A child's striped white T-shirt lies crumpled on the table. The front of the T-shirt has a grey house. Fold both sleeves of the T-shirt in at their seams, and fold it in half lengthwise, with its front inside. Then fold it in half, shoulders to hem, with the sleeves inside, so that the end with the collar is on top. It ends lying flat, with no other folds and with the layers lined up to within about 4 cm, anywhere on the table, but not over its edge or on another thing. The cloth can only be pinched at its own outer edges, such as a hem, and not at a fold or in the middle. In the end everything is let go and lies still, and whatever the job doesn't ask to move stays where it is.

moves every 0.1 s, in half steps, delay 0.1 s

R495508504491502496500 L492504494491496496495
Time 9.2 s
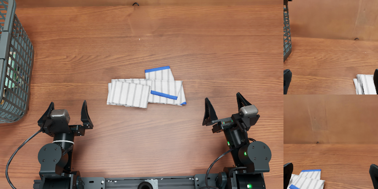C572 R559671310477491597597510524097 L448679303499510599600495501098

R489514505481504491500 L485508485482492495495
R477524513461508480500 L466506468465480487486
R474510518452514470500 L452486455458472483488
R474516526440522459500 L438482445445462476479
R479528535434530452500 L433490440437460474484
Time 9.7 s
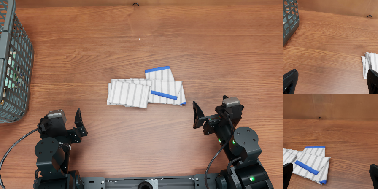C572 R551684310474527593596505526097 L442688296490542590598491515078

R478542540432534451468 L435496440432460472477
R475550545433536455468 L438498443432462474484
R469552544441534463460 L442498450437468476480
R461552545448530469473 L441498454441472482487
R462532540465524481477 L449492469457480489489
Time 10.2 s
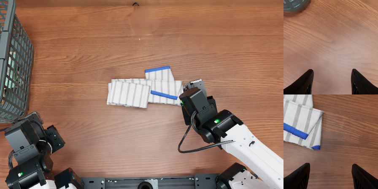C572 R546703312508582557595477520047 L429694282483587546585490551042

R466518535478518490489 L457488481470486498495
R477496527496512499495 L469482494487492506500
R480486524505508505500 L477478500496496507500
R486482516508504506500 L480476504502498508500
R486482516507502504500 L483476505502498508500
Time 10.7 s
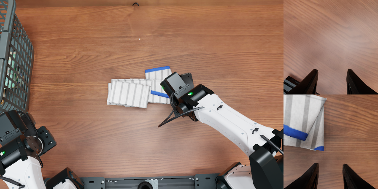C572 R543709315520589541594471516030 L425696278488596526581494559035

R485482515507502504500 L485476506504500507500
R486482516507502504500 L485476506504500507500
R489486512505502503500 L487482506502500506500
R496492507 L492492502
R499496502 L496496501
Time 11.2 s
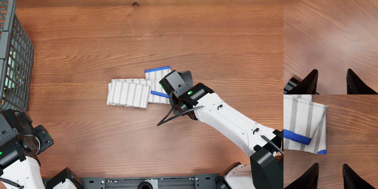C572 R541707316519588543595473515030 L424693279485595528581496559035

hold
hold
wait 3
R500506506
R499512511502498499500
R498528523506496500500
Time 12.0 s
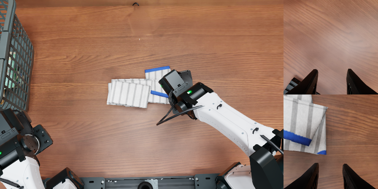C572 R541707317519588543595472514030 L423693279484595528581496559035

R501540533509494502500
R510558528503492497500
R521570517498492492500
R524566505495494491500
R524558497493494491500
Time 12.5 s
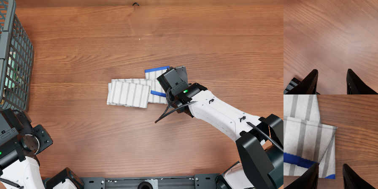C572 R538714326514585551596475515030 L423693279484595528581496559035

R523544491494496493500
R522534490495498495500
R521526488495498495500
R521522488495500495500
R521520488495500495500
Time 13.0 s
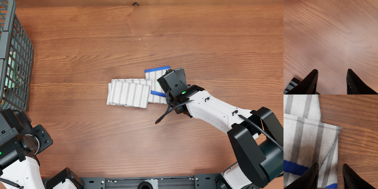C572 R538719326515585551595474517030 L423693279484595528581496559035

R521518488495500495500
R520518488495500495493
R520518488495500495493
R518516489
R514514490
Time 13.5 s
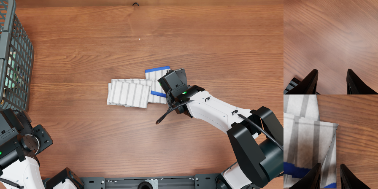C572 R539719326515585551595473516024 L423693279484595528581496559035

R511512488
R505510488
R501510489496498501495
R499508490496498501495
R500506492
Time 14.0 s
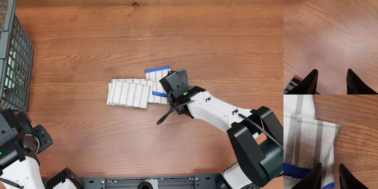C572 R541720326517584551594471516020 L423693279484595528581496559035

R495502495
R495502495
R495502495
R495502495497500503480
R495502497497500503480
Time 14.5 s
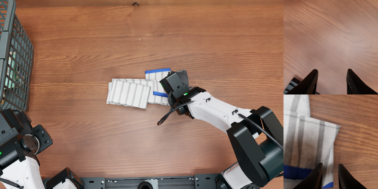C572 R541721325517585550594471517011 L423693279484595528581496559035

R494498502
R497496505
R497496505
R497496505
R497496505
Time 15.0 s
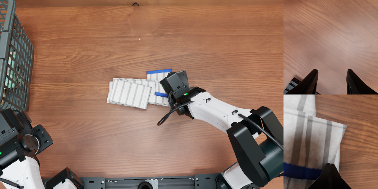C572 R541721325516585549594472517000 L423693279484595528581496559035

R497496505
R497496505
R497496505
R497496505
R497498505
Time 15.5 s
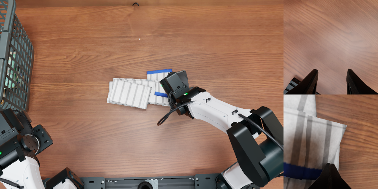C572 R541721324517586549594472518000 L423693279484595528581496559035

R497498505
R499496504
R499496504
R499496504
R499496502
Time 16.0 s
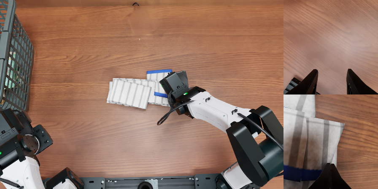C572 R541721324517586548594472518000 L423693279484595528581496559035

R499496502
R499496502
R499498502
R499496502
hold
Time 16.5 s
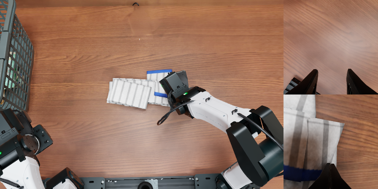C572 R541721324516586548594472518000 L423693279484595528581496559035

hold
hold
hold
hold
hold
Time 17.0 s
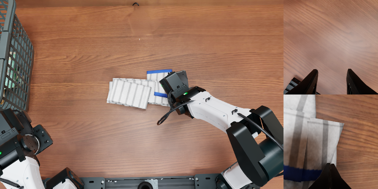C572 R541721325516586549594472517000 L423693279484595528581496559035

hold
hold
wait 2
R499492498
R498486494
R499474490502500501514
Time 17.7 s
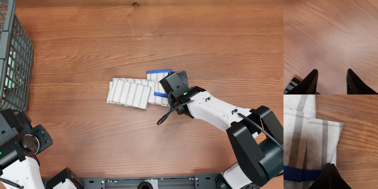C572 R541721324517586548594472517000 L423693279484595528581496559035

R497462488504500501506
R495456491505500503508
R493458491507500502500
R493462498507500502512
R493466498507498502508
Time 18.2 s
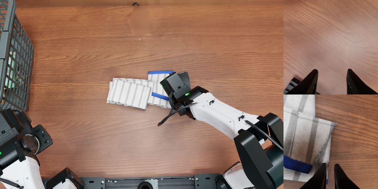C572 R542717321518587547594472517012 L423693279484595528581496559035

R494470502507498502507
R494474502507498502500
R495480504507498502500
R495482504
R495484504
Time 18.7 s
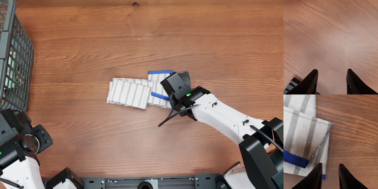C572 R541715321517586547595472517021 L423693279484595528581496559035

R495484504
R495484504
R497488503
R499492502
hold
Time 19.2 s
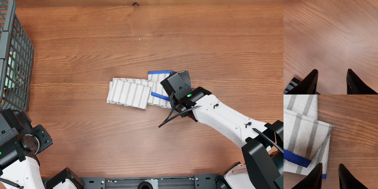C572 R541713321516586549595473517021 L423693279484595528581496559035

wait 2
R502504499501504502500
R501510496499508504500
R500524492498512509500
R501536489497516511500
R504548484494512508500
R510558476489510505500
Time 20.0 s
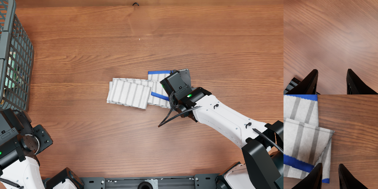C572 R539713323514584552597477512021 L423693279484595528581496559035

R511558474488506501500
R511556474485504500500
R512550476485502498500
R512544476487502498500
R512540476487502498500
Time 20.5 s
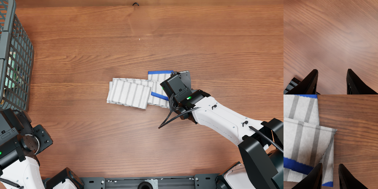C572 R539715323513584552597479509021 L423693279484595528581496559035

R512540478487502498500
R512538478487502498500
R512538478487502498500
R509532481489502499500
R505518488494502500500
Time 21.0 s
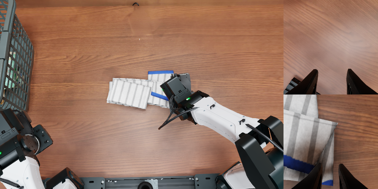C572 R540719320514586549597479510021 L423693279484595528581496559035

R501508496
hold
hold
R502500499500500500479
R502500499500500500478
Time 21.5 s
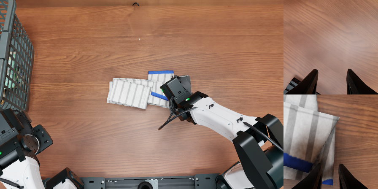C572 R540720319514587547597479509016 L423693279484595528581496559035

R502500499500500500488
R501500502500500500488
R501500502500500500488
hold
hold
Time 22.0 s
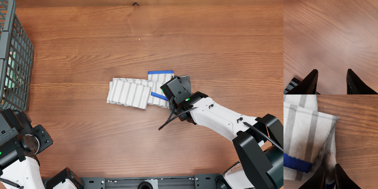C572 R540720319514587547597479509012 L423693279484595528581496559034

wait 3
R496488501499500496490
R494478502496500493490
R484442511493504490490
R475410522493508490490
R476370538502508493490
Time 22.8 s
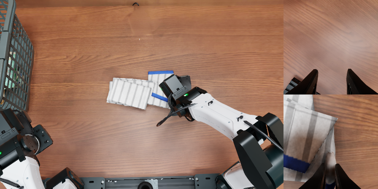C572 R542717317520590539596474510012 L423693279484595528581496559034

R488348545509506493490
R516338548521500492490
R538330552530494489490
R571326551538490487490
R588318552543486484490
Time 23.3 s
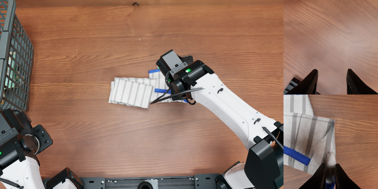C572 R543692323526588539595469508012 L423693279484595528581496559034

R605324547543482477490
R612330543542480473490
R620336541539480470490
R620336541539478468490
R620338534536478467490
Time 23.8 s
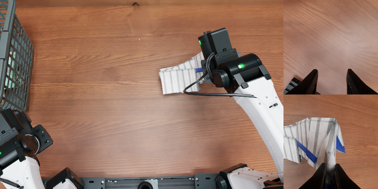C572 R564664333529574561591459505011 L423693279484595528581496559034

R618340529534478465490
R613342526532478466490
R609344525532478466490
R605344524532480466490
R598342524532480466490
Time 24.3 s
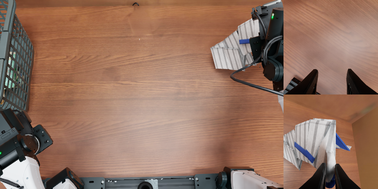C572 R591639343538554576582443499011 L423693279484595528581496559034

R593342527529482465490
R591350534527484463490
R587356535522488460490
R582354533521492459490
R568350526523498458490
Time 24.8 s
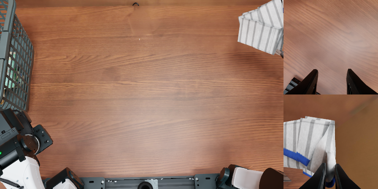C572 R616612350545530584568428489011 L423693279484595528581496559034

R556348521523502458490
R534376511517502466490
R521400502513504471490
R507434494509502481490
R501454487507502488490
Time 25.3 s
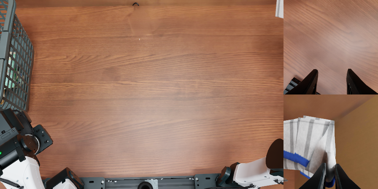C572 R628592357550512586552417481011 L423693279484595528581496559034

R498466486506502492490
R498464486507502494490
R498464486507502494490
R498466486507502496490
R498474486505502496490
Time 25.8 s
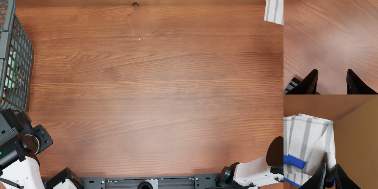C572 R628589357550509586550416480011 L423693279484595528581496559034

R499486490
R500490492
R498492494
R498492494
R499496496
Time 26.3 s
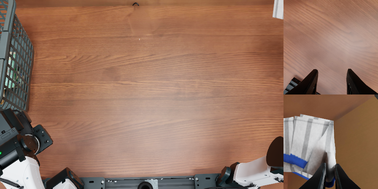C572 R628587356551508586549415479011 L423693279484595528581496559034

R497496497
R497498497
R497498497
R497498497
R497498497
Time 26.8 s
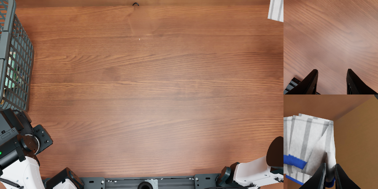C572 R628587356551508586549415479011 L423693279484595528581496559034

R497498497
R497498497
R497498497
hold
hold
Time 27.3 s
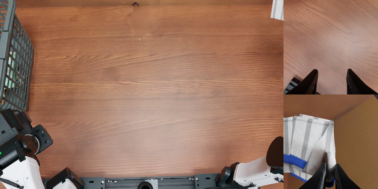C572 R628587355551508586549415479011 L423693279484595528581496559034

hold
hold
R501504504
R501506504
R501506504
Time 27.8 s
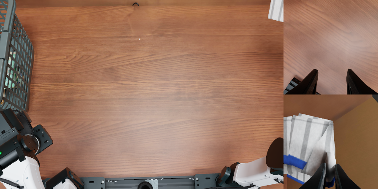C572 R627586355551507586548415478011 L423693279484595528581496559034

R501506504
R501506504
R501504504
R501504504
R501504504
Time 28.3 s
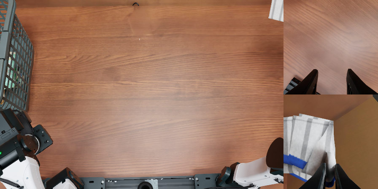C572 R627586355551507586548415478011 L423693279484595528581496559034

R501504504
R501504504
R501504504
R501504504
R501504504
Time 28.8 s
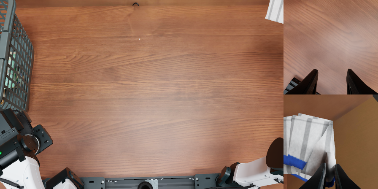C572 R627586355551507586548415478011 L423693279484595528581496559034

R501504504
R501504502
R501504504
hold
hold
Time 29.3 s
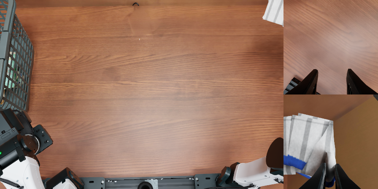C572 R627587355551507586548415478011 L423693279484595528581496559034

hold
hold
hold
hold
hold
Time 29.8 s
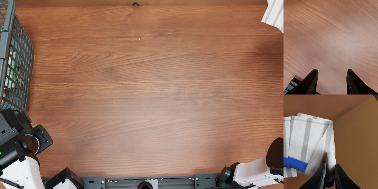C572 R627587355551507586548415478011 L423693279484595528581496559034

hold
hold
hold
hold
hold
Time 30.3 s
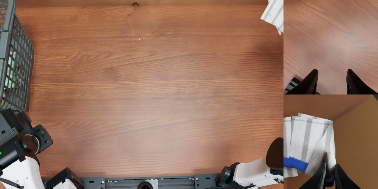C572 R627587355551507586548415478011 L423693279484595528581496559034

hold
hold
hold
hold
hold
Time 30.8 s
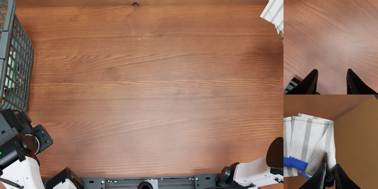C572 R628587355551508586549415479011 L423693279484595528581496559034

hold
hold
hold
hold
hold
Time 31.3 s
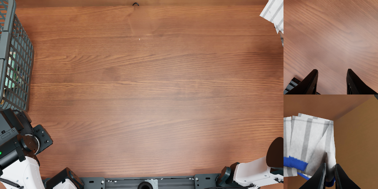C572 R628587355551508586549415479011 L423693279484595528581496559034

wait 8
R493498498
R488500495
R474504491
R461510486
R443512477
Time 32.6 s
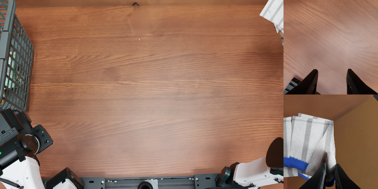C572 R626588356551508586548415479011 L423693279484595528581496559034

R438500464
R429504456505502503490
R424516453504502507490
R412544454498500513490
R406564456495498518490
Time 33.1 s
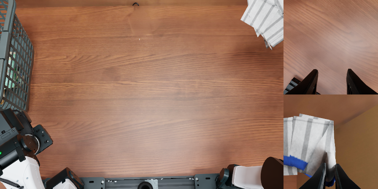C572 R611593354548510587550415482011 L423693279484595528581496559034

R398582456494498523490
R396592455493498525490
R392600458493498525490
R393606460493500527490
R391610462495502524490
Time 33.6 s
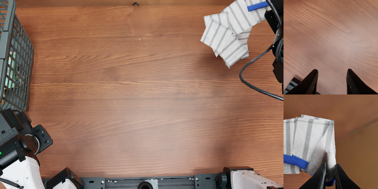C572 R586611349538522590562422493011 L423693279484595528581496559034

R392610464494506523490
R391608469494508516490
R392604471497512511490
R391606477495512504490
R388616486491514498490
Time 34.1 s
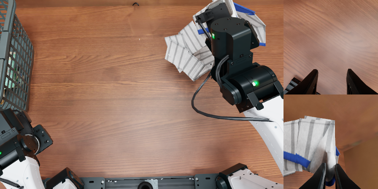C572 R554635345529532590570429503011 L423693279484595528581496559034

R387616491486510487490
R384606496484508482490
R384584502480500473490
R378560510479494471490
R375554513477488465490
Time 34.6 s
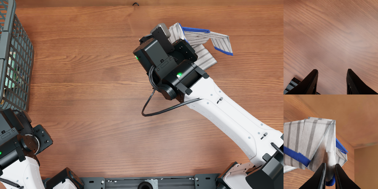C572 R529657344532544584558421519011 L423693279484595528581496559034

R372560512474484460490
R379566505475482455490
R386566501479482454490
R405560490485484461490
R420556481490486465490
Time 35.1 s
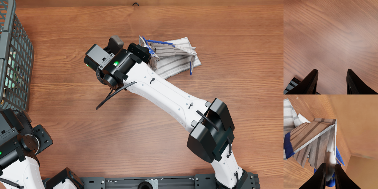C572 R502672346535552578531415543011 L423693279484595528581496559034

R446554465491492477490
R462554455492496488490
R490560436488502503490
R507568423484504517490
R533582405480508524490
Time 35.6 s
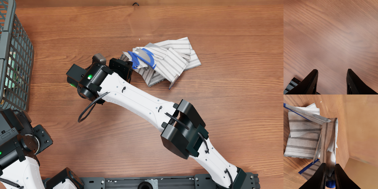C572 R492686338536555575520417551011 L423693279484595528581496559034

R545564396481510535490
R546554393486514539490
R546560393490516536490
R533570405492518531490
R521574419493520527490
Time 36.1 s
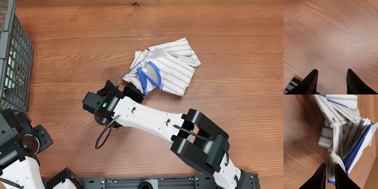C572 R499703320527568568541428556011 L423693279484595528581496559034

R490558451496522522490
R466544476499522519490
R444538499501520510490
R434540510501516504490
R446530509501512502490
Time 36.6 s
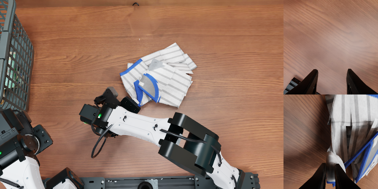C572 R492713315526572565557435550011 L423693279484595528581496559034

R462520505500508500490
R482510497
R494510493
R505512488
R507512488496500495490
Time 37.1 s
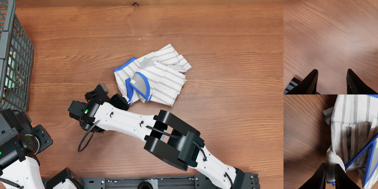C572 R485715318527572565561436546011 L423693279484595528581496559034

R507512488496500493490
R507512488496500493490
R504512491
R502508493
R503506497
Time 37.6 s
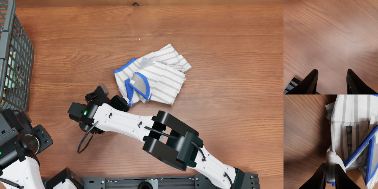C572 R485716317528572564560435546011 L423693279484595528581496559034

R503504497
hold
hold
hold
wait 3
R500500500500498500521
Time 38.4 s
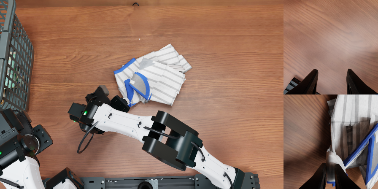C572 R486716317529572564560435547011 L423693279484595528581496559034

R500500500500498500521
R502500499500498500515
R504498501
R505498503
R503496503
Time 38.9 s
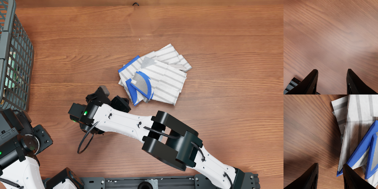C572 R486717316529573562560436548031 L423693279484595528581496559034

R501494504
R501492504
R498484499
R494476493
R487456483
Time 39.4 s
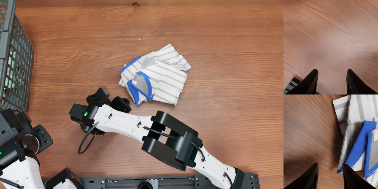C572 R486717315529573562559435548031 L423693279484595528581496559034

R480438474
R469420478507504510500
R468410482508504514500
R473422491509506516500
R479434498506506515500
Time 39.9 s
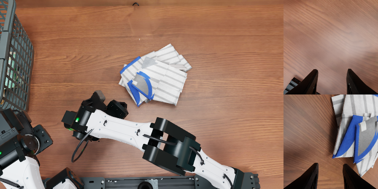C572 R485709310532572562554432550031 L423693279484595528581496559034

R484448502506506515500
R485458504506506515500
R488466503506504513500
R488466503506504513500
R488468503505504511500
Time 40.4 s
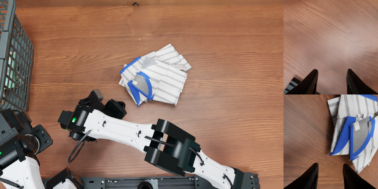C572 R484706309531572562555433549031 L423693279484595528581496559034

R488468503505504511500
R491470505505502511500
R494478502502502508500
R497484503
R499492502
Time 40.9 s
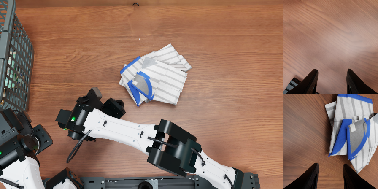C572 R482703309529572563559434547031 L423693279484595528581496559034

hold
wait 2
R515498502497492505500
R526496505496486509500
R565490509488466518500
R594492515481452522500
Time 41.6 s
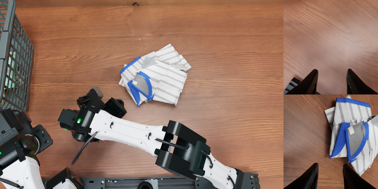C572 R482701310519573566564440548031 L423693279484595528581496559034

R632496518474434520500
R641504514471420521500
R640532502468408520500
R625552493467398524500
R601568482468396526494
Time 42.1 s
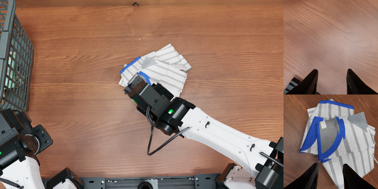C572 R510694319476576561561463570031 L423693279484595528581496559034

R579568471470394534494
R537552462476408534495
R510532462485422535500
R484530459489442526500
R480528466490460517500
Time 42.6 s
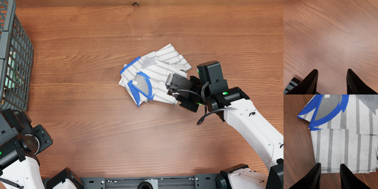C572 R529700321444575534531481593024 L423693279484595528581496559034

R480524473491474513500
R487528477488484508500
R493530481487490506500
R495530483487492506500
R496524487491494505500
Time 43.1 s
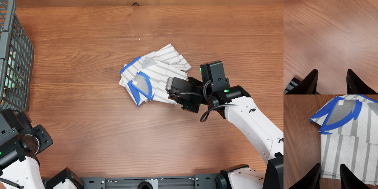C572 R526701318437573527521483596024 L423693279484595528581496559034

R499516488493496504500
R498510492
R499504498
hold
hold
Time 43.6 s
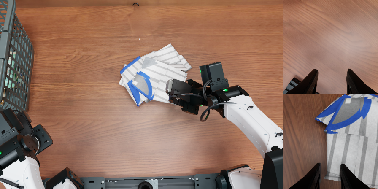C572 R526703316434572522519487597024 L423693279484595528581496559034

hold
R494508500502500499500
R485516500504500501500
R470532498505498505500
R459546495506498507500
R459552493501498504500
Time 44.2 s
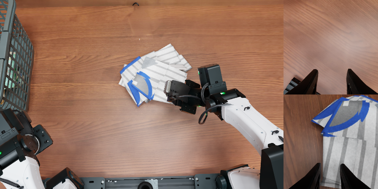C572 R523706318432569526518481597024 L423693279484595528581496559034

R467552493497500503500
R481538499
R490526501
R494512500
R494504500
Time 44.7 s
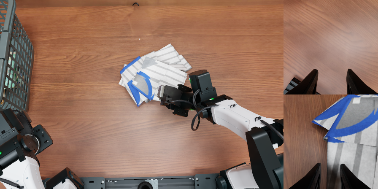C572 R519714318430567526517481597024 L423693279484595528581496559034

R494502500
R494502500
R495502497
hold
hold
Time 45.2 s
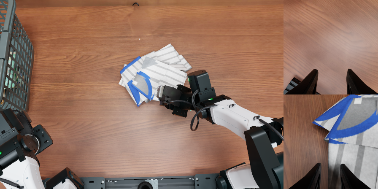C572 R518714318430567525517482597024 L423693279484595528581496559034

hold
hold
R501498502500500500493
R500498500500500500493
hold
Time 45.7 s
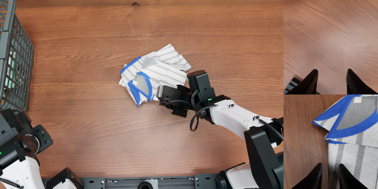C572 R518715318431567526518482597019 L423693279484595528581496559034

hold
hold
hold
R498498501500500500482
R498498501500500500482
R498498501500500500489
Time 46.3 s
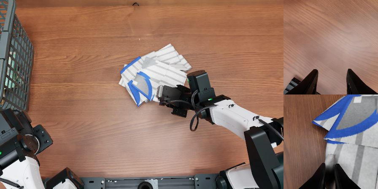C572 R518715318431567526518482597011 L423693279484595528581496559034

R501498502500500500489
R501498502500500500489
hold
R499498504
R499498502
R499498504
R499498502
R499498502
R499498502
R499498502
R499498502
R499498502
R499498502
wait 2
R501490504490498501490
R502482506480498502490
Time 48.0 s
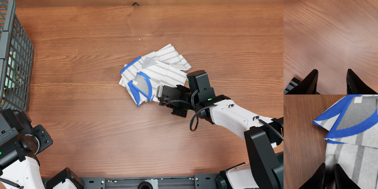C572 R518714318431568525518483597011 L423693279484595528581496559034

R503462518457498510490
R507446523437498518490
R510430537423506530490
R511420545417514538490
R520410548421530543490
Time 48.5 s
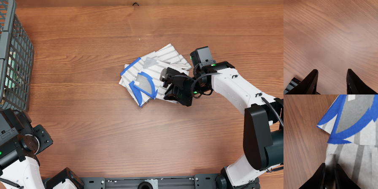C572 R521706319430571494522529593011 L423693279484595528581496559034

R527402552427542544490
R544386552436560539490
R557374552440574532490
R570364547442584529490
R577352538441586527490
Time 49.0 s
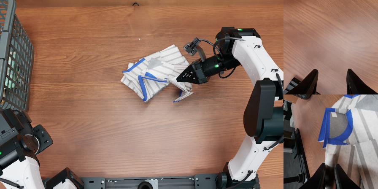C572 R531687328415552491539574555011 L423693279484595528581496559034

R582334531443586533490
R584328526446586536490
R587332521449582540490
R588334516449580541490
R587334515457576539490
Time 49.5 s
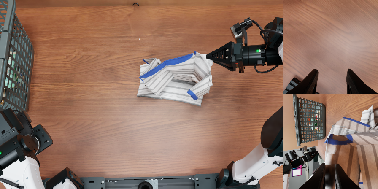C572 R549660335412541524543590501012 L423693279484595528581496559034

R586332511462572540490
R585332505465568539490
R584336503466566541490
R584338501473564543490
R581338500476560546490
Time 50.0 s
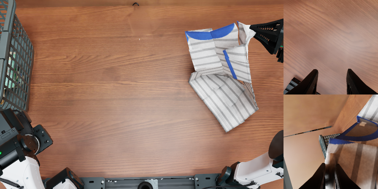C572 R569631341425535557519593467011 L423693279484595528581496559034

R574336496481556551490
R570334497486552554490
R558348492485544558490
R549358488488538562490
R532394489490526553490
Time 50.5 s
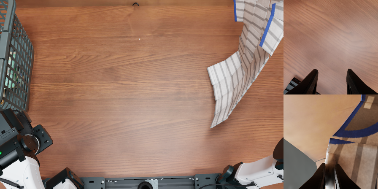C572 R587599345445521581486593466011 L423693279484595528581496559034

R521426486487518548490
R507454481488512532490
R503470482495508518490
R501480483498506509490
R501484481
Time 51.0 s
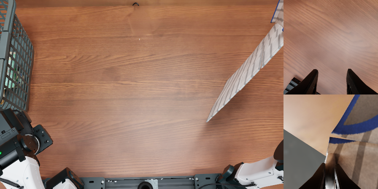C572 R591589347449514585462585464011 L423693279484595528581496559034

R499486482
R499486482
R500490485
R502498493
R504504501
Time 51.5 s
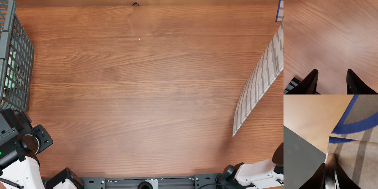C572 R590586344451512586461585466011 L423693279484595528581496559034

R505508505
R503504503
R503504503
hold
hold
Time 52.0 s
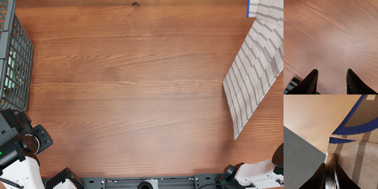C572 R591587344451512586461585465011 L423693279484595528581496559034

hold
hold
hold
hold
hold
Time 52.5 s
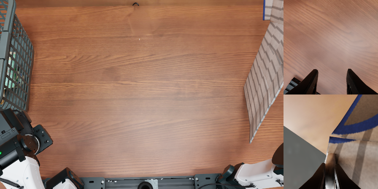C572 R591587344451513586461585465011 L423693279484595528581496559034

hold
hold
hold
hold
hold
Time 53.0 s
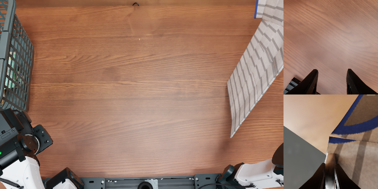C572 R591587344451513586461585465011 L423693279484595528581496559034

hold
hold
hold
hold
hold
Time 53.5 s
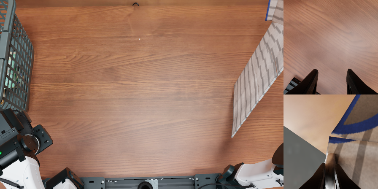C572 R591587344451513586461585465011 L423693279484595528581496559034

hold
hold
hold
hold
hold
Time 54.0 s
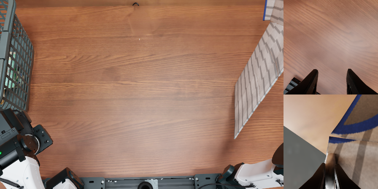C572 R591587344451513586461585465011 L423693279484595528581496559034

hold
hold
hold
hold
hold
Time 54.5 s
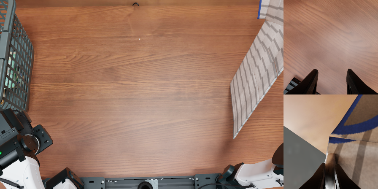C572 R591587344451513586461585465011 L423693279484595528581496559034

hold
hold
hold
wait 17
R494500502
R488500501499498498490
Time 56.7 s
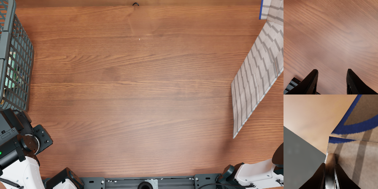C572 R591587344451513586461585465011 L423693279484595528581496559034

R472504504499496496490
R457504504498496494490
R440504507497494490490
R431506505497494488490
R421512506499494484490
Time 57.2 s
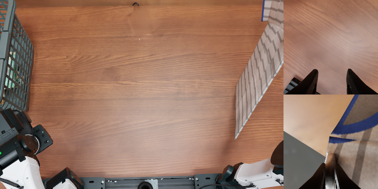C572 R585590346449516584463584461011 L423693279484595528581496559034

R414516504503494480490
R401540501500492477490
R391548498501492473490
R379558493501490468490
R379566493503490468490
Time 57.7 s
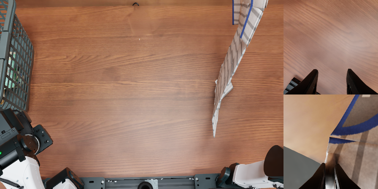C572 R566602351443527578476585453011 L423693279484595528581496559034

R379576493503492468490
R381584492502492470490
R381588492500494471490
R381588492502494472490
R378584489504496472490
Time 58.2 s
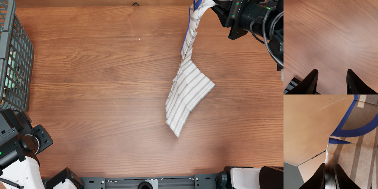C572 R537624352440541569498585448011 L423693279484595528581496559034

R380582487506498471490
R377578485508500471490
R378580489510502470490
R376588490515508465490
R377600491517516458490
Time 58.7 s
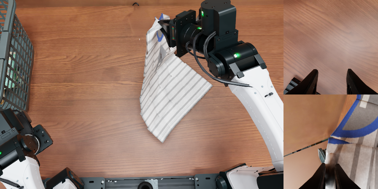C572 R507643348441548565518586453011 L423693279484595528581496559034

R382596488526524451490
R388586488535530448490
R395580490541536447490
R400578493546540443490
R411568501547542447490
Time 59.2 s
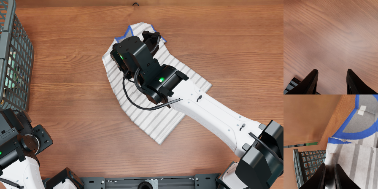C572 R476665342459551576543584466011 L423693279484595528581496559034

R413542510552540456490
R429520522549534467490
R441514527545530475490
R462516540534524482490
R472520548527518486490
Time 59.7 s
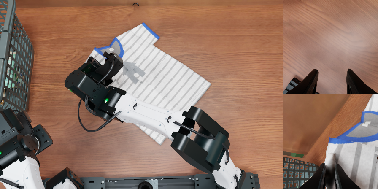C572 R456683344484536592561577481011 L423693279484595528581496559034

R491528563515514487490
R503534576505512488490
R521542594495512489490
R532550605488510489490
R530560604483504492490
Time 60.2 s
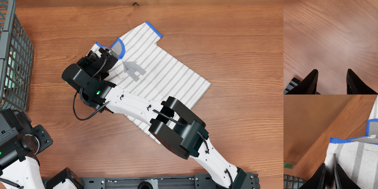C572 R456693357493535593566572478011 L423693279484595528581496559034

R522566598482498495490
R507570581483490499490
R492570567484486502490
R461560532485482504490
R437554505487480506490
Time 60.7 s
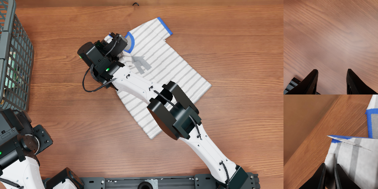C572 R462709375495546589568567470011 L423693279484595528581496559034

R419536479491480507490
R409522464495482505490
R415510458497484505490
R427500463499488504490
R456496477501494504490
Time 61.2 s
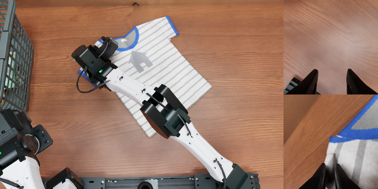C572 R451717373485551584570566473011 L423693279484595528581496559034

R474492491
R484492494
R484492494
R484492494
R484492494
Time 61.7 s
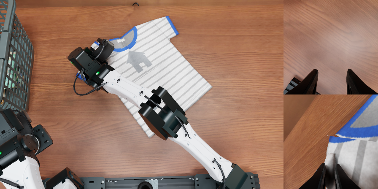C572 R448717372484551584571566474011 L423693279484595528581496559034

R488494493
R490496493
R495496495
hold
R504500501
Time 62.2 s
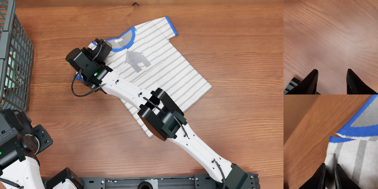C572 R446716371482550584570567475011 L423693279484595528581496559034

R505500503
R505500503
R504500501
hold
R502500501500500500521
R502502501498500501521
R502502501498500501515
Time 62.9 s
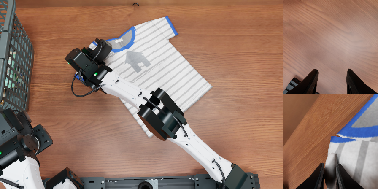C572 R446716371482550585570567475023 L423693279484595528581496559034

hold
hold
hold
hold
hold
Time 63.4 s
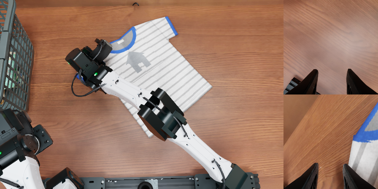C572 R446716371483551585570567474031 L423693279484595528581496559034

R502492491
R503486482
R513470473 L503500503
R516434470 L505502509
R535408484504492499500 L515504537496494499500
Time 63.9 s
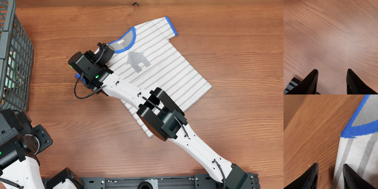C572 R449721368485554583572564472031 L423693279484595528581496559034

R550404500507486494500 L525506566492490500500
R584410524505474480500 L536506604485480500500
R618422549503466466500 L537500631485468504500
R646432568502458456500 L540508649485462504500
R653440569502452449500 L541514652489458505500
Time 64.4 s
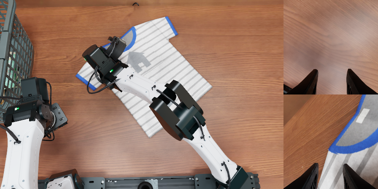C572 R465714370483558579581554478031 L433697296489599513582502557034

R648448558501444446500 L543528652489460505500
R639454550499438444500 L547536649489464505500
R637462548499436444500 L545542637487468506500
R637468550501436446500 L543542623487470504500
R637468557504434447500 L531530595493476504500
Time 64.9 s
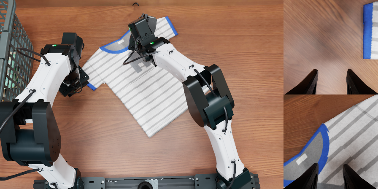C572 R500714383485571569598521499031 L444706328487599497571511570034

R632462562506434448500 L522522569497482503500
R619460566509436452500 L512506536499488502500
R611478562507440452500 L505502519501492502500
R581502543503450460500 L504500507
R556518528499458469500 L504500505
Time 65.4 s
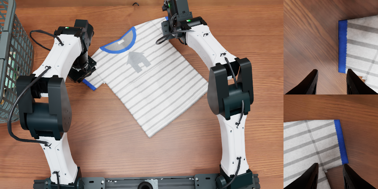C572 R530710395488577563595491528031 L446710338486599493564514575034

R523514514499470482500 L504500505
R501500510502480491500 L503502503
R492494509503486497500 L502502501
R491494507502490499500
R493498504502492501500
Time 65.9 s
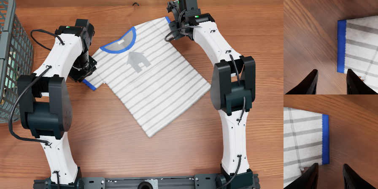C572 R536712397489579560590481540031 L447710339486599493564515576034

R493498504502494501500
R495500504
R497500503
hold
hold
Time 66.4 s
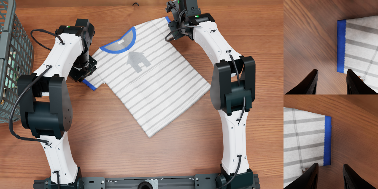C572 R535712397487579560588482543031 L447710339486599492563515576034

hold
hold
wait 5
R498508507 L502510499502500501500
R496514514 L504520499504500505500
R493534525 L507542494504500507500
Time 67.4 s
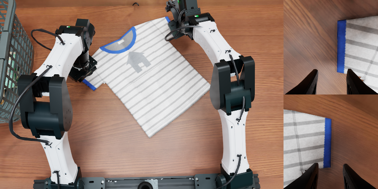C572 R535712398486578561588481543031 L447710339486599493564514576034

R490548532498498499500 L508560485505498511500
R493556525 L505564480503498510500
R494556516 L502558479500496508500
R497538505 L497542482498496507500
R500522500 L495532483497496505500
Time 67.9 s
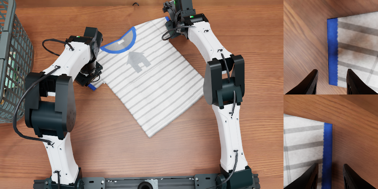C572 R533722404486578561588482543031 L449719340481598499563513576034

R500506500 L496522485
R501506498 L496516487
R501506496 L496514487
R501506496 L496512487
R501506496498500501492 L496512487496500501490
R501506496498500501492 L498512486496500501490
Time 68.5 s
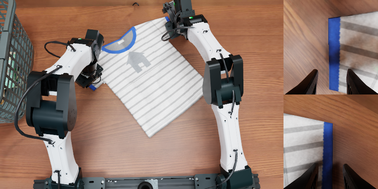C572 R533723404486578561588481543029 L449721339479598498562514577032

R501506496 L497510490498500501495
R501508496 L498506494
R501506496 L499502496
R501508496
R501508496498500499495 L500500500500500500494
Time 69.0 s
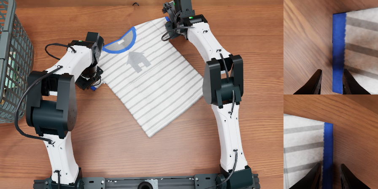C572 R533723404486578561588482544024 L449722338479598497562516577025

R501506496498500499495 L501498502500500500494
R501506496
R501506496
R501506498
R501506498
R503506497498500499480 L501498502500500500481
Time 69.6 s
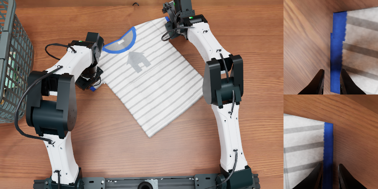C572 R533723404486578561588482544019 L449722337479598497562516577019

R502502499500500500480 L501498502502500499481
R500500500500500500488 L499498504502500499489
R500500500500500500489 L501498502500500500489
R500500500500500500488 L501498502500500500489
hold
L499498504
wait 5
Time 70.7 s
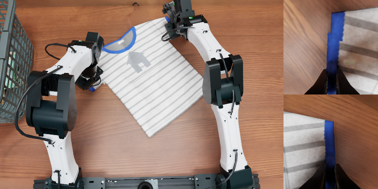C572 R533723404486579560588482544011 L449722338479598497562516577011

hold
R499490498502498501490 L500490500502500501490
R499478498507498502490 L502478501505502505490
R494448493512494507490 L505448505509504510490
R490418486515492508490 L510420507513508515490
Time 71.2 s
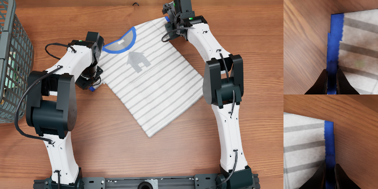C572 R533723404485577562588481544011 L449722338478597497563516576011

R477388477517488510490 L523390521517510516490
R463356481524486510490 L529368537523512516490
R448336477527482509490 L543374550522514512490
R427332469529478508490 L551388554518516512490
R406362456524472505490 L561420560511520509490
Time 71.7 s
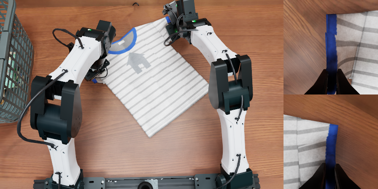C572 R530714399480574564586482548011 L455704342469595505568519571011

R400394448520470503490 L566458564504522507490
R413442450513472501490 L561516553493524506490
R427472456510474497490 L552546543489524505490
R454496476510480497490 L529564523487520504490
R473506491510484499490 L515570508488516501490
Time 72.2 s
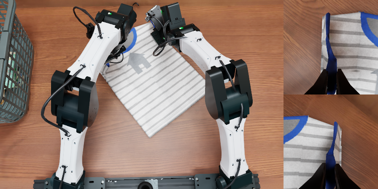C572 R514710389470572562576478561011 L468701355467594511576519562011

R488504501510490499490 L502558499492512500490
R494510502506492500490 L497550488492508500490
R496506501 L493538481490506503490
R496504499 L493526483492504502490
R496502499 L496516487494504502490
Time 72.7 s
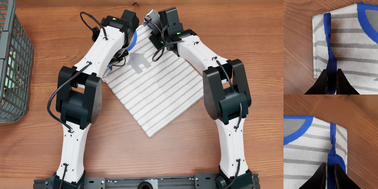C572 R513712389467570564572475564011 L469709356468594511579521558011

R496500499 L497512488494502502490
L495512489494502502490
R496498499 L495510489
L495510489
L498506492
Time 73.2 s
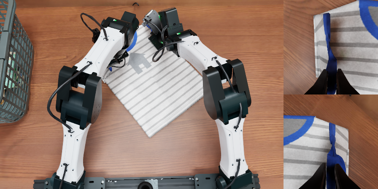C572 R512712389467569564572475565011 L469710355467594510580522557011

hold
hold
hold
hold
R500498500500502500521 L501498502502500499521
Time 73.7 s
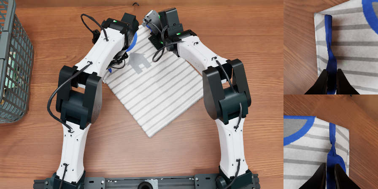C572 R512712389466569564572475565011 L469711354467594509580523556011

R500498500500500500521 L501498502502500499521
R502498501500502500516 L500496500500500500516
L500496500
L500496500
L501496502
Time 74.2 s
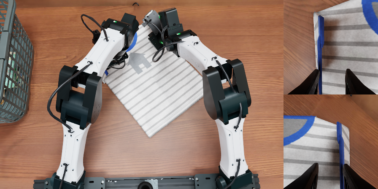C572 R512712389466569564572475565031 L469712354467594509580523556031

L501496502
L501496502
R500492492 L502486499501502498500
R499486484498500501500 L503478497503504497500
R489474455495500504500 L499456475509518495500
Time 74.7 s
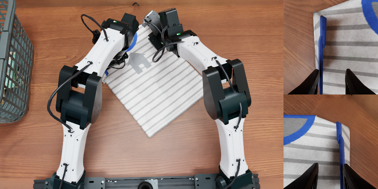C572 R512714388466570563572476565031 L469712354467594509580523555031

R475454434496502509500 L495434454514530492500
R448434405494502516500 L484408428523550487500
R425416390496502522500 L480398414529568485500
R414418381495504526500 L473414391527582486500
R415432377493506527500 L466436383525590487500
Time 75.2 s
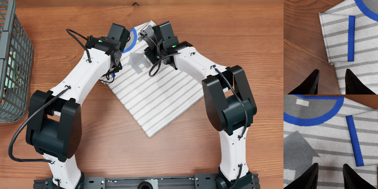C572 R506714369464576555572485568031 L467699341478592532593509536031

R419452376489506528500 L466464383522592490500
R423464376487508527500 L479480390522594490500
R425474376487508527500 L495492418516580491500
R423480376487510529500 L508498441512566490500
R428482385487510527500 L520502469506546492500
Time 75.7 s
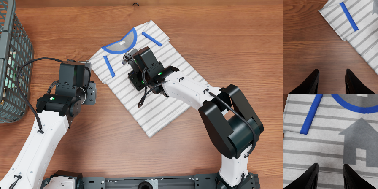C572 R490714341455576547572500569031 L457690319504585552600500492031

R436484393486510525500 L522502483502530493500
R451476424491512521500 L521500494502518493500
R465470450495512518500 L513500496502510493500
R480464481502510514500 L511500495502508493500
R489460497505508511500 L509500495502506493500
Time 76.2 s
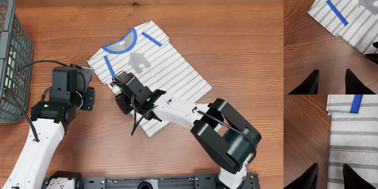C572 R480718322449576540573514567031 L458690316513584552597499477031

R493460504507506509500 L508500498501504496500
R491458505507504509500 L504500501
R491458505507504509500
R491458505508502506500
R493466504506502507500
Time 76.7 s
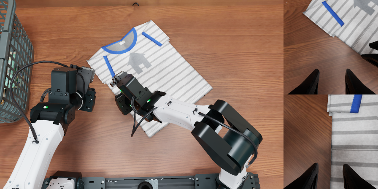C572 R480716322449575541575516565031 L459690315516584552597497475031

R494482502
R498494501
hold
hold
R494502508
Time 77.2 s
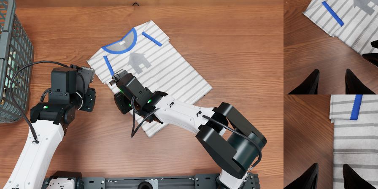C572 R479713322447573543575516564031 L459690315516584552597497475031

R489508513
R479518529
R466530543500502500500
R464548550
R471562546496502495500
R485562534496502495500
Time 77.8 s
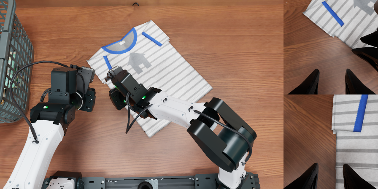C572 R473715326446572544575516565031 L459690315516584552597497475031

R491556527
R500548521
R502542520
R505534517
R505530517
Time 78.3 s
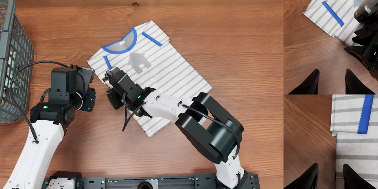C572 R471720328446572544575516565031 L459690315516584552597497475031

R505528517
R505528517
R505528517499502496492
R505528517499502496492
R507524510499502496495
R502510508
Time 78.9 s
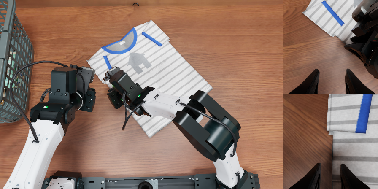C572 R472723329447573544576516564024 L459690315516584552597497475031

R499500504
hold
R501502502500500500495
R500502500499500498495
hold
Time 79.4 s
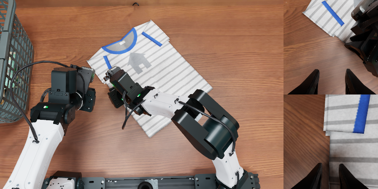C572 R472724330448573544576516563020 L459690315516584552597497475031

hold
R501502498
R503504495
R501502498500498500480
R501502498500498500480
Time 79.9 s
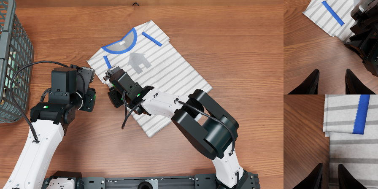C572 R472724331448573545576515563012 L459690315516584552597497475031

R501502498500498500488
R501502498498500501488
R501502498498500501488
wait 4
R504486499
R504472501
R510430507
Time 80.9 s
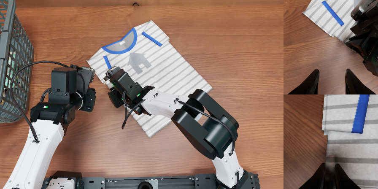C572 R472724330449574544576515563011 L459690315516584552597497475031

R512386513
R521344529505500509490
R518310547509498518490
R535308563507498525490
R546320568502496529490
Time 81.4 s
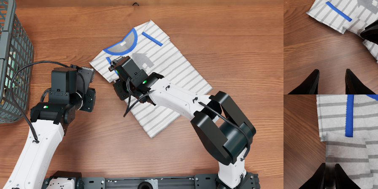C572 R480709334453578541578516560011 L459690315516584552597497475031

R564350571497494532490
R570366571493492535490
R577390572492488538490
R578404576493488540490
R578438577491486540490
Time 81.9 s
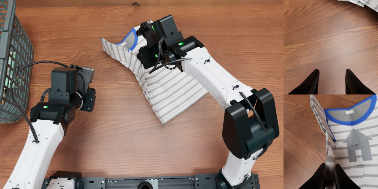C572 R500688351444574537578533553011 L459690315516584552597497475031

R579478579488484537490
R572522571485484534490
R564540565487484535490
R545560549489484534490
R532576541490486536490
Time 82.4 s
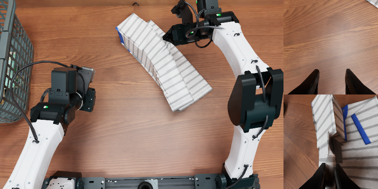C572 R521692369430566529570554546011 L459690315516584552597497475031

R527588536489488534490
R530594539490488532490
R538580547495490526490
R546564551500490523490
R536532546507492517490
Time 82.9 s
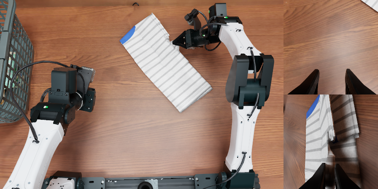C572 R532714378420557520560570539011 L459690315516584552597497475031

R527518536511492509490
R514514519509494504490
R505512509509494502490
R501512502506496498490
R501512502
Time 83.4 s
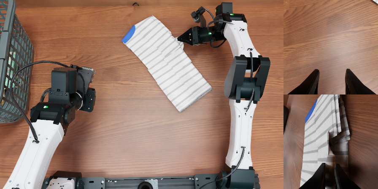C572 R536717384416551519554573542011 L459690315516584552597497475031

R502512499
R502512499
R502512499
R502512499
R502512501
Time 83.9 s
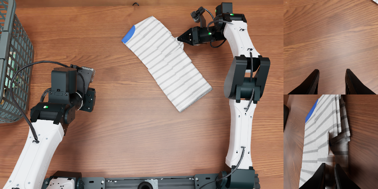C572 R536717384416550519553573544011 L459690315516584552597497475031

R502510501
R502510499
R504508499
R502508499
R502508499
R502508499
R502508499
R502508499
R502506499
R502508499
R502506499
R502506499
R502506499
R502506499
R502506499
R502506499
R502506499
R502506499
R502504499
R502504499
R502504499
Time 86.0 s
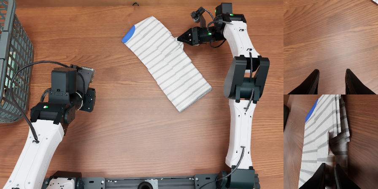C572 R536717384415550519553573544011 L459690315516584552597497475031

R502504499
R502504499
R502504499
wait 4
R502502499500500500521
R500502500500500500521
R498496499499500504515
R484464501502498514500
R484464501504498513500
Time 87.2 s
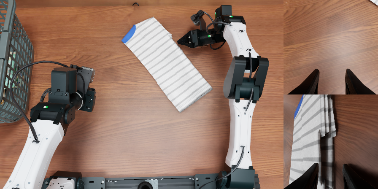C572 R538722384419555519558570542030 L459690315516584552597497475031

R485466500503498512500
R485468500503498512500
R485468500503498512500
R495460497503498512500 L506500515502502499500
R508454498503500510500 L510502528504504501500
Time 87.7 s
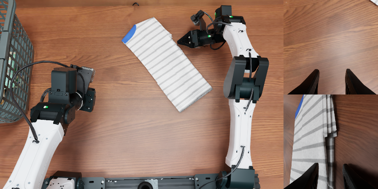C572 R538722383418554519557571542030 L459690316516584552597497475031

R521440492504500507500 L523508566509512504500
R537426491507500504500 L536506596514518504500
R547410474512504499500 L548504626517526508500
R547396462519506493500 L557498642521530509500
R547388432519514480500 L559500649524532510500
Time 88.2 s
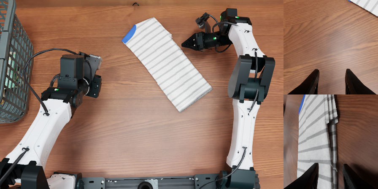C572 R542719377417554517556574537030 L463695332518580557595500469031

R551394410520520467500 L561506647522534510500
R561408385513528459500 L564516644522534510500
R571422376508534454500 L568522643523536508500
R578436372505538451500 L571530640521536509500
R580446373506540448500 L571536640521536509500
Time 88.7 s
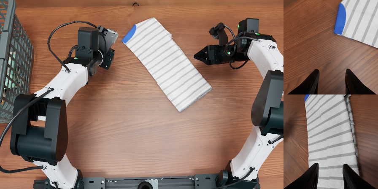C572 R552702354433567532574557536030 L471702363523573564588512455031

R582456371507542446500 L568532630521536507500
R584464370509544445500 L568528620521534507500
R587472369509544443500 L557514590518528505500
R591476368509544443500 L550504567515524502500
R588482373505544446500 L541494536511518501500
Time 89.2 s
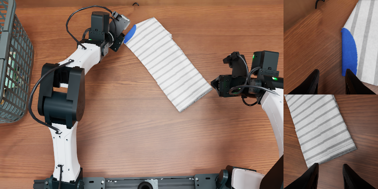C572 R564695324466581547594528519030 L479712386530568567580521443031

R584484380507542450500 L533488522508514500500
R571488413505534459500 L530488510504512499500
R557492438503528468500 L529490508504510499500
R541496470500520479500 L529494506503510497500
R529500484499514488500 L526498505501510498500
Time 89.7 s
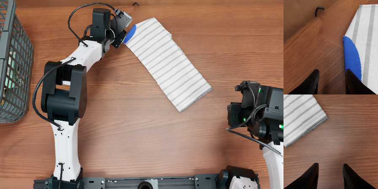C572 R575692304496584554600503502030 L480712390532566568577523441031

R519498495500510494500 L524498504501508498500
R515498494501508496500 L515496502
R511498495501508496500 L506498500
R511498495501506496500
R507498496501506498500
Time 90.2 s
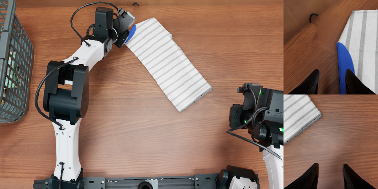C572 R577692303500584554600500499030 L483711390535565567575523438031

R505498496
hold
hold
hold
hold
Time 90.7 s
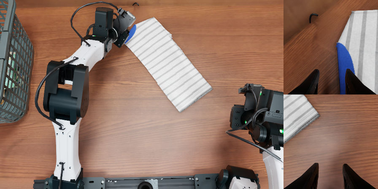C572 R578692303502584554600499497030 L483711390535565567575523438031

L504504505
L508508512504500499500
L521518523507502496500
L532526532509502493500
L536530531508504491496
L534532526508502491500
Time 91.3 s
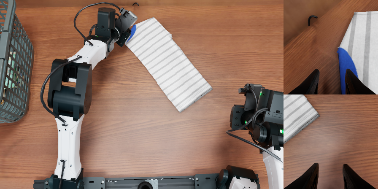C572 R578692303502584554600499497030 L486715394537563569575524438031

L523528516506502492500
L515526508503500495500
L508516506
L508508506
L505506503
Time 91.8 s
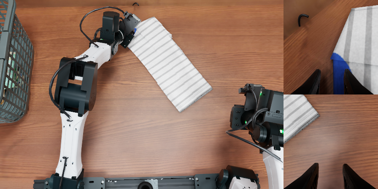C572 R578692303502584554600499497030 L489721397539561569574524437028

L504506501
L504506499
L504506499
L504506499
L504506499
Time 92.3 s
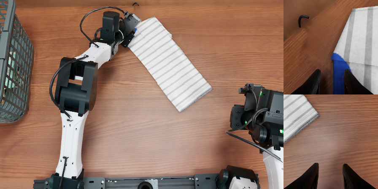C572 R578692303502584554600499497030 L489721397539560570574524438028

L504506499
L503506497
L501506498
L501506498500500500491
L501506498500500500491
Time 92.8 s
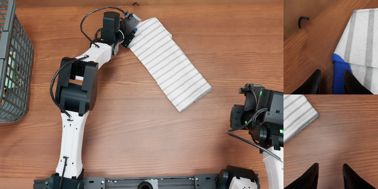C572 R578692303502584554600499497030 L489721398539559570575524438026

L499506496
L497504497
L497504497
L497504497
L497504497498500501481
L497504497498498501481
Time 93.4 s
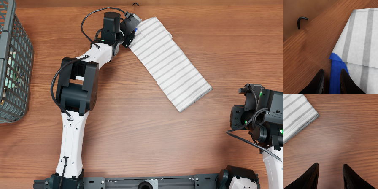C572 R578692303502584554600499497030 L490722397540559571575524438016

L497502497498498501489
L498502499498500501489
L498502499498500501489
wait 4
L499484496504502501490
L500470494511504501490
L508430483521508502490
L514390475532514503490
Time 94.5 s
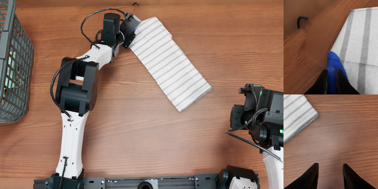C572 R578692303502584554600499497030 L490722396540558571575524438012

L528346467541518505490
L545304462547522505490
L563284451550524507490
L572286440548522507490
L576312424542518509490
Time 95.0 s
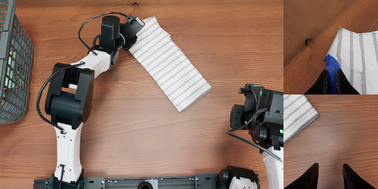C572 R578692303502584554600499497030 L494704386544548576568537437012

L573334415539512512490
L573356404537506512490
L571368399539502512490
L569390393537500512490
L568408389537500512490
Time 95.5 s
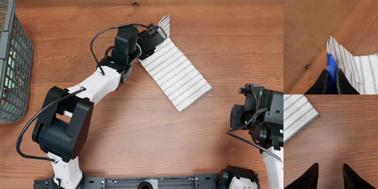C572 R578692303502584554600499497030 L512684365550539577557552436012

L568432389534498511490
L566450388534498511490
L563478393532498512490
L556498399532496512490
L549528411528496511490
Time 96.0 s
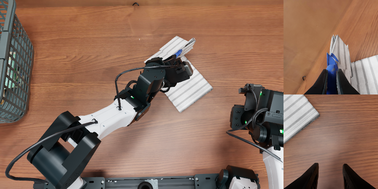C572 R578692303502584554600499497030 L530682339553531579547566442012

L543552419522496510490
L541592432512496511490
L538614437505498511490
L536602444509496510490
L535586446513496509490
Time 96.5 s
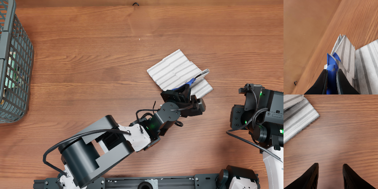C572 R578692303502584554600499497030 L541700321556527579540574446012

L528552459515494508490
L519530472515492508490
L510498491514490504490
L505486503512492499490
L507476510509494495490
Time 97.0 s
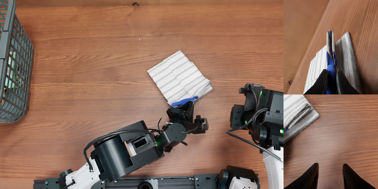C572 R578692303502584554600499497030 L545713313554527580534580450012

L507476510509494495490
L509476508507496494490
L509476508507496494490
L510476507507498494490
L509482504505498495490
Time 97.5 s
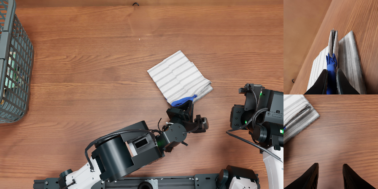C572 R578692303502584554600499497030 L545712314552524582536581453012

L506490500
L504496499
hold
hold
hold
L500500500500502500515
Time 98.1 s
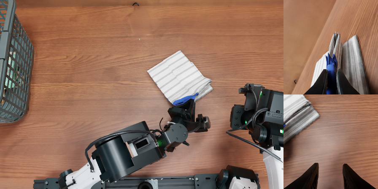C572 R578692303502584554600499497030 L546710314552522583538581455012

L500500500500502500515
L500500500500502500512
hold
hold
hold
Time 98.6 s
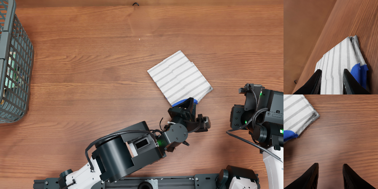C572 R578692303502584554600499497030 L546710314552522583538581455025

hold
hold
hold
hold
hold
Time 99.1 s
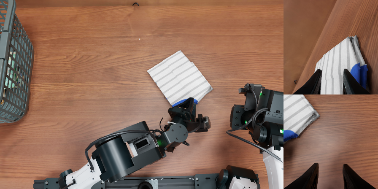C572 R578692303502584554600499497030 L546710314552522583538581455025

L495500491498500501514
L491496484498500501515
L485476475498498501507
L481452464
L493410467
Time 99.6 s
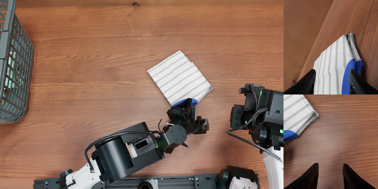C572 R578692303502584554600499497030 L545711311552525582534581453040

L498382480504496491500
L500392492504494491500
L498414499502492491500
L498446501500494494500
L501456502502494491500
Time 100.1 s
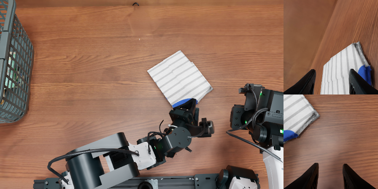C572 R578692303502584554600499497030 L546698308553525581532582453040

L501460502503494489500
L501464502501494489500
L501464502502494491500
L501464504502494491500
L501466504504496491500
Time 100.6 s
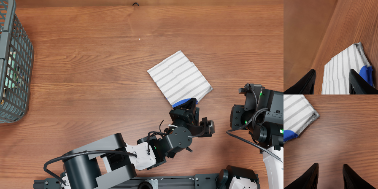C572 R578692303502584554600499497030 L546696308553525581534582453040

L501480502502496493500
L500494500
hold
hold
hold
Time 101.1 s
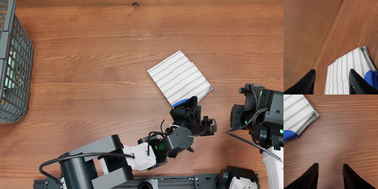C572 R578692303502584554600499497030 L546693308552522583537581455040

hold
hold
hold
hold
hold
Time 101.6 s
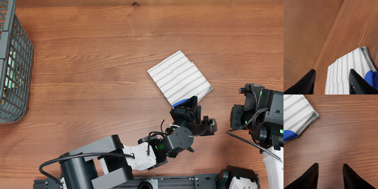C572 R578692303502584554600499497030 L546692308552522583537581455040

hold
hold
hold
hold
hold
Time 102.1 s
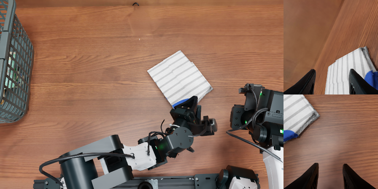C572 R578692303502584554600499497030 L546692308552522583538581455040

hold
hold
hold
hold
hold
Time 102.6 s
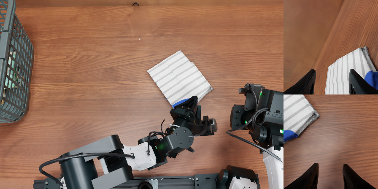C572 R578692303502584554600499497030 L546692308552522583538581455040

done
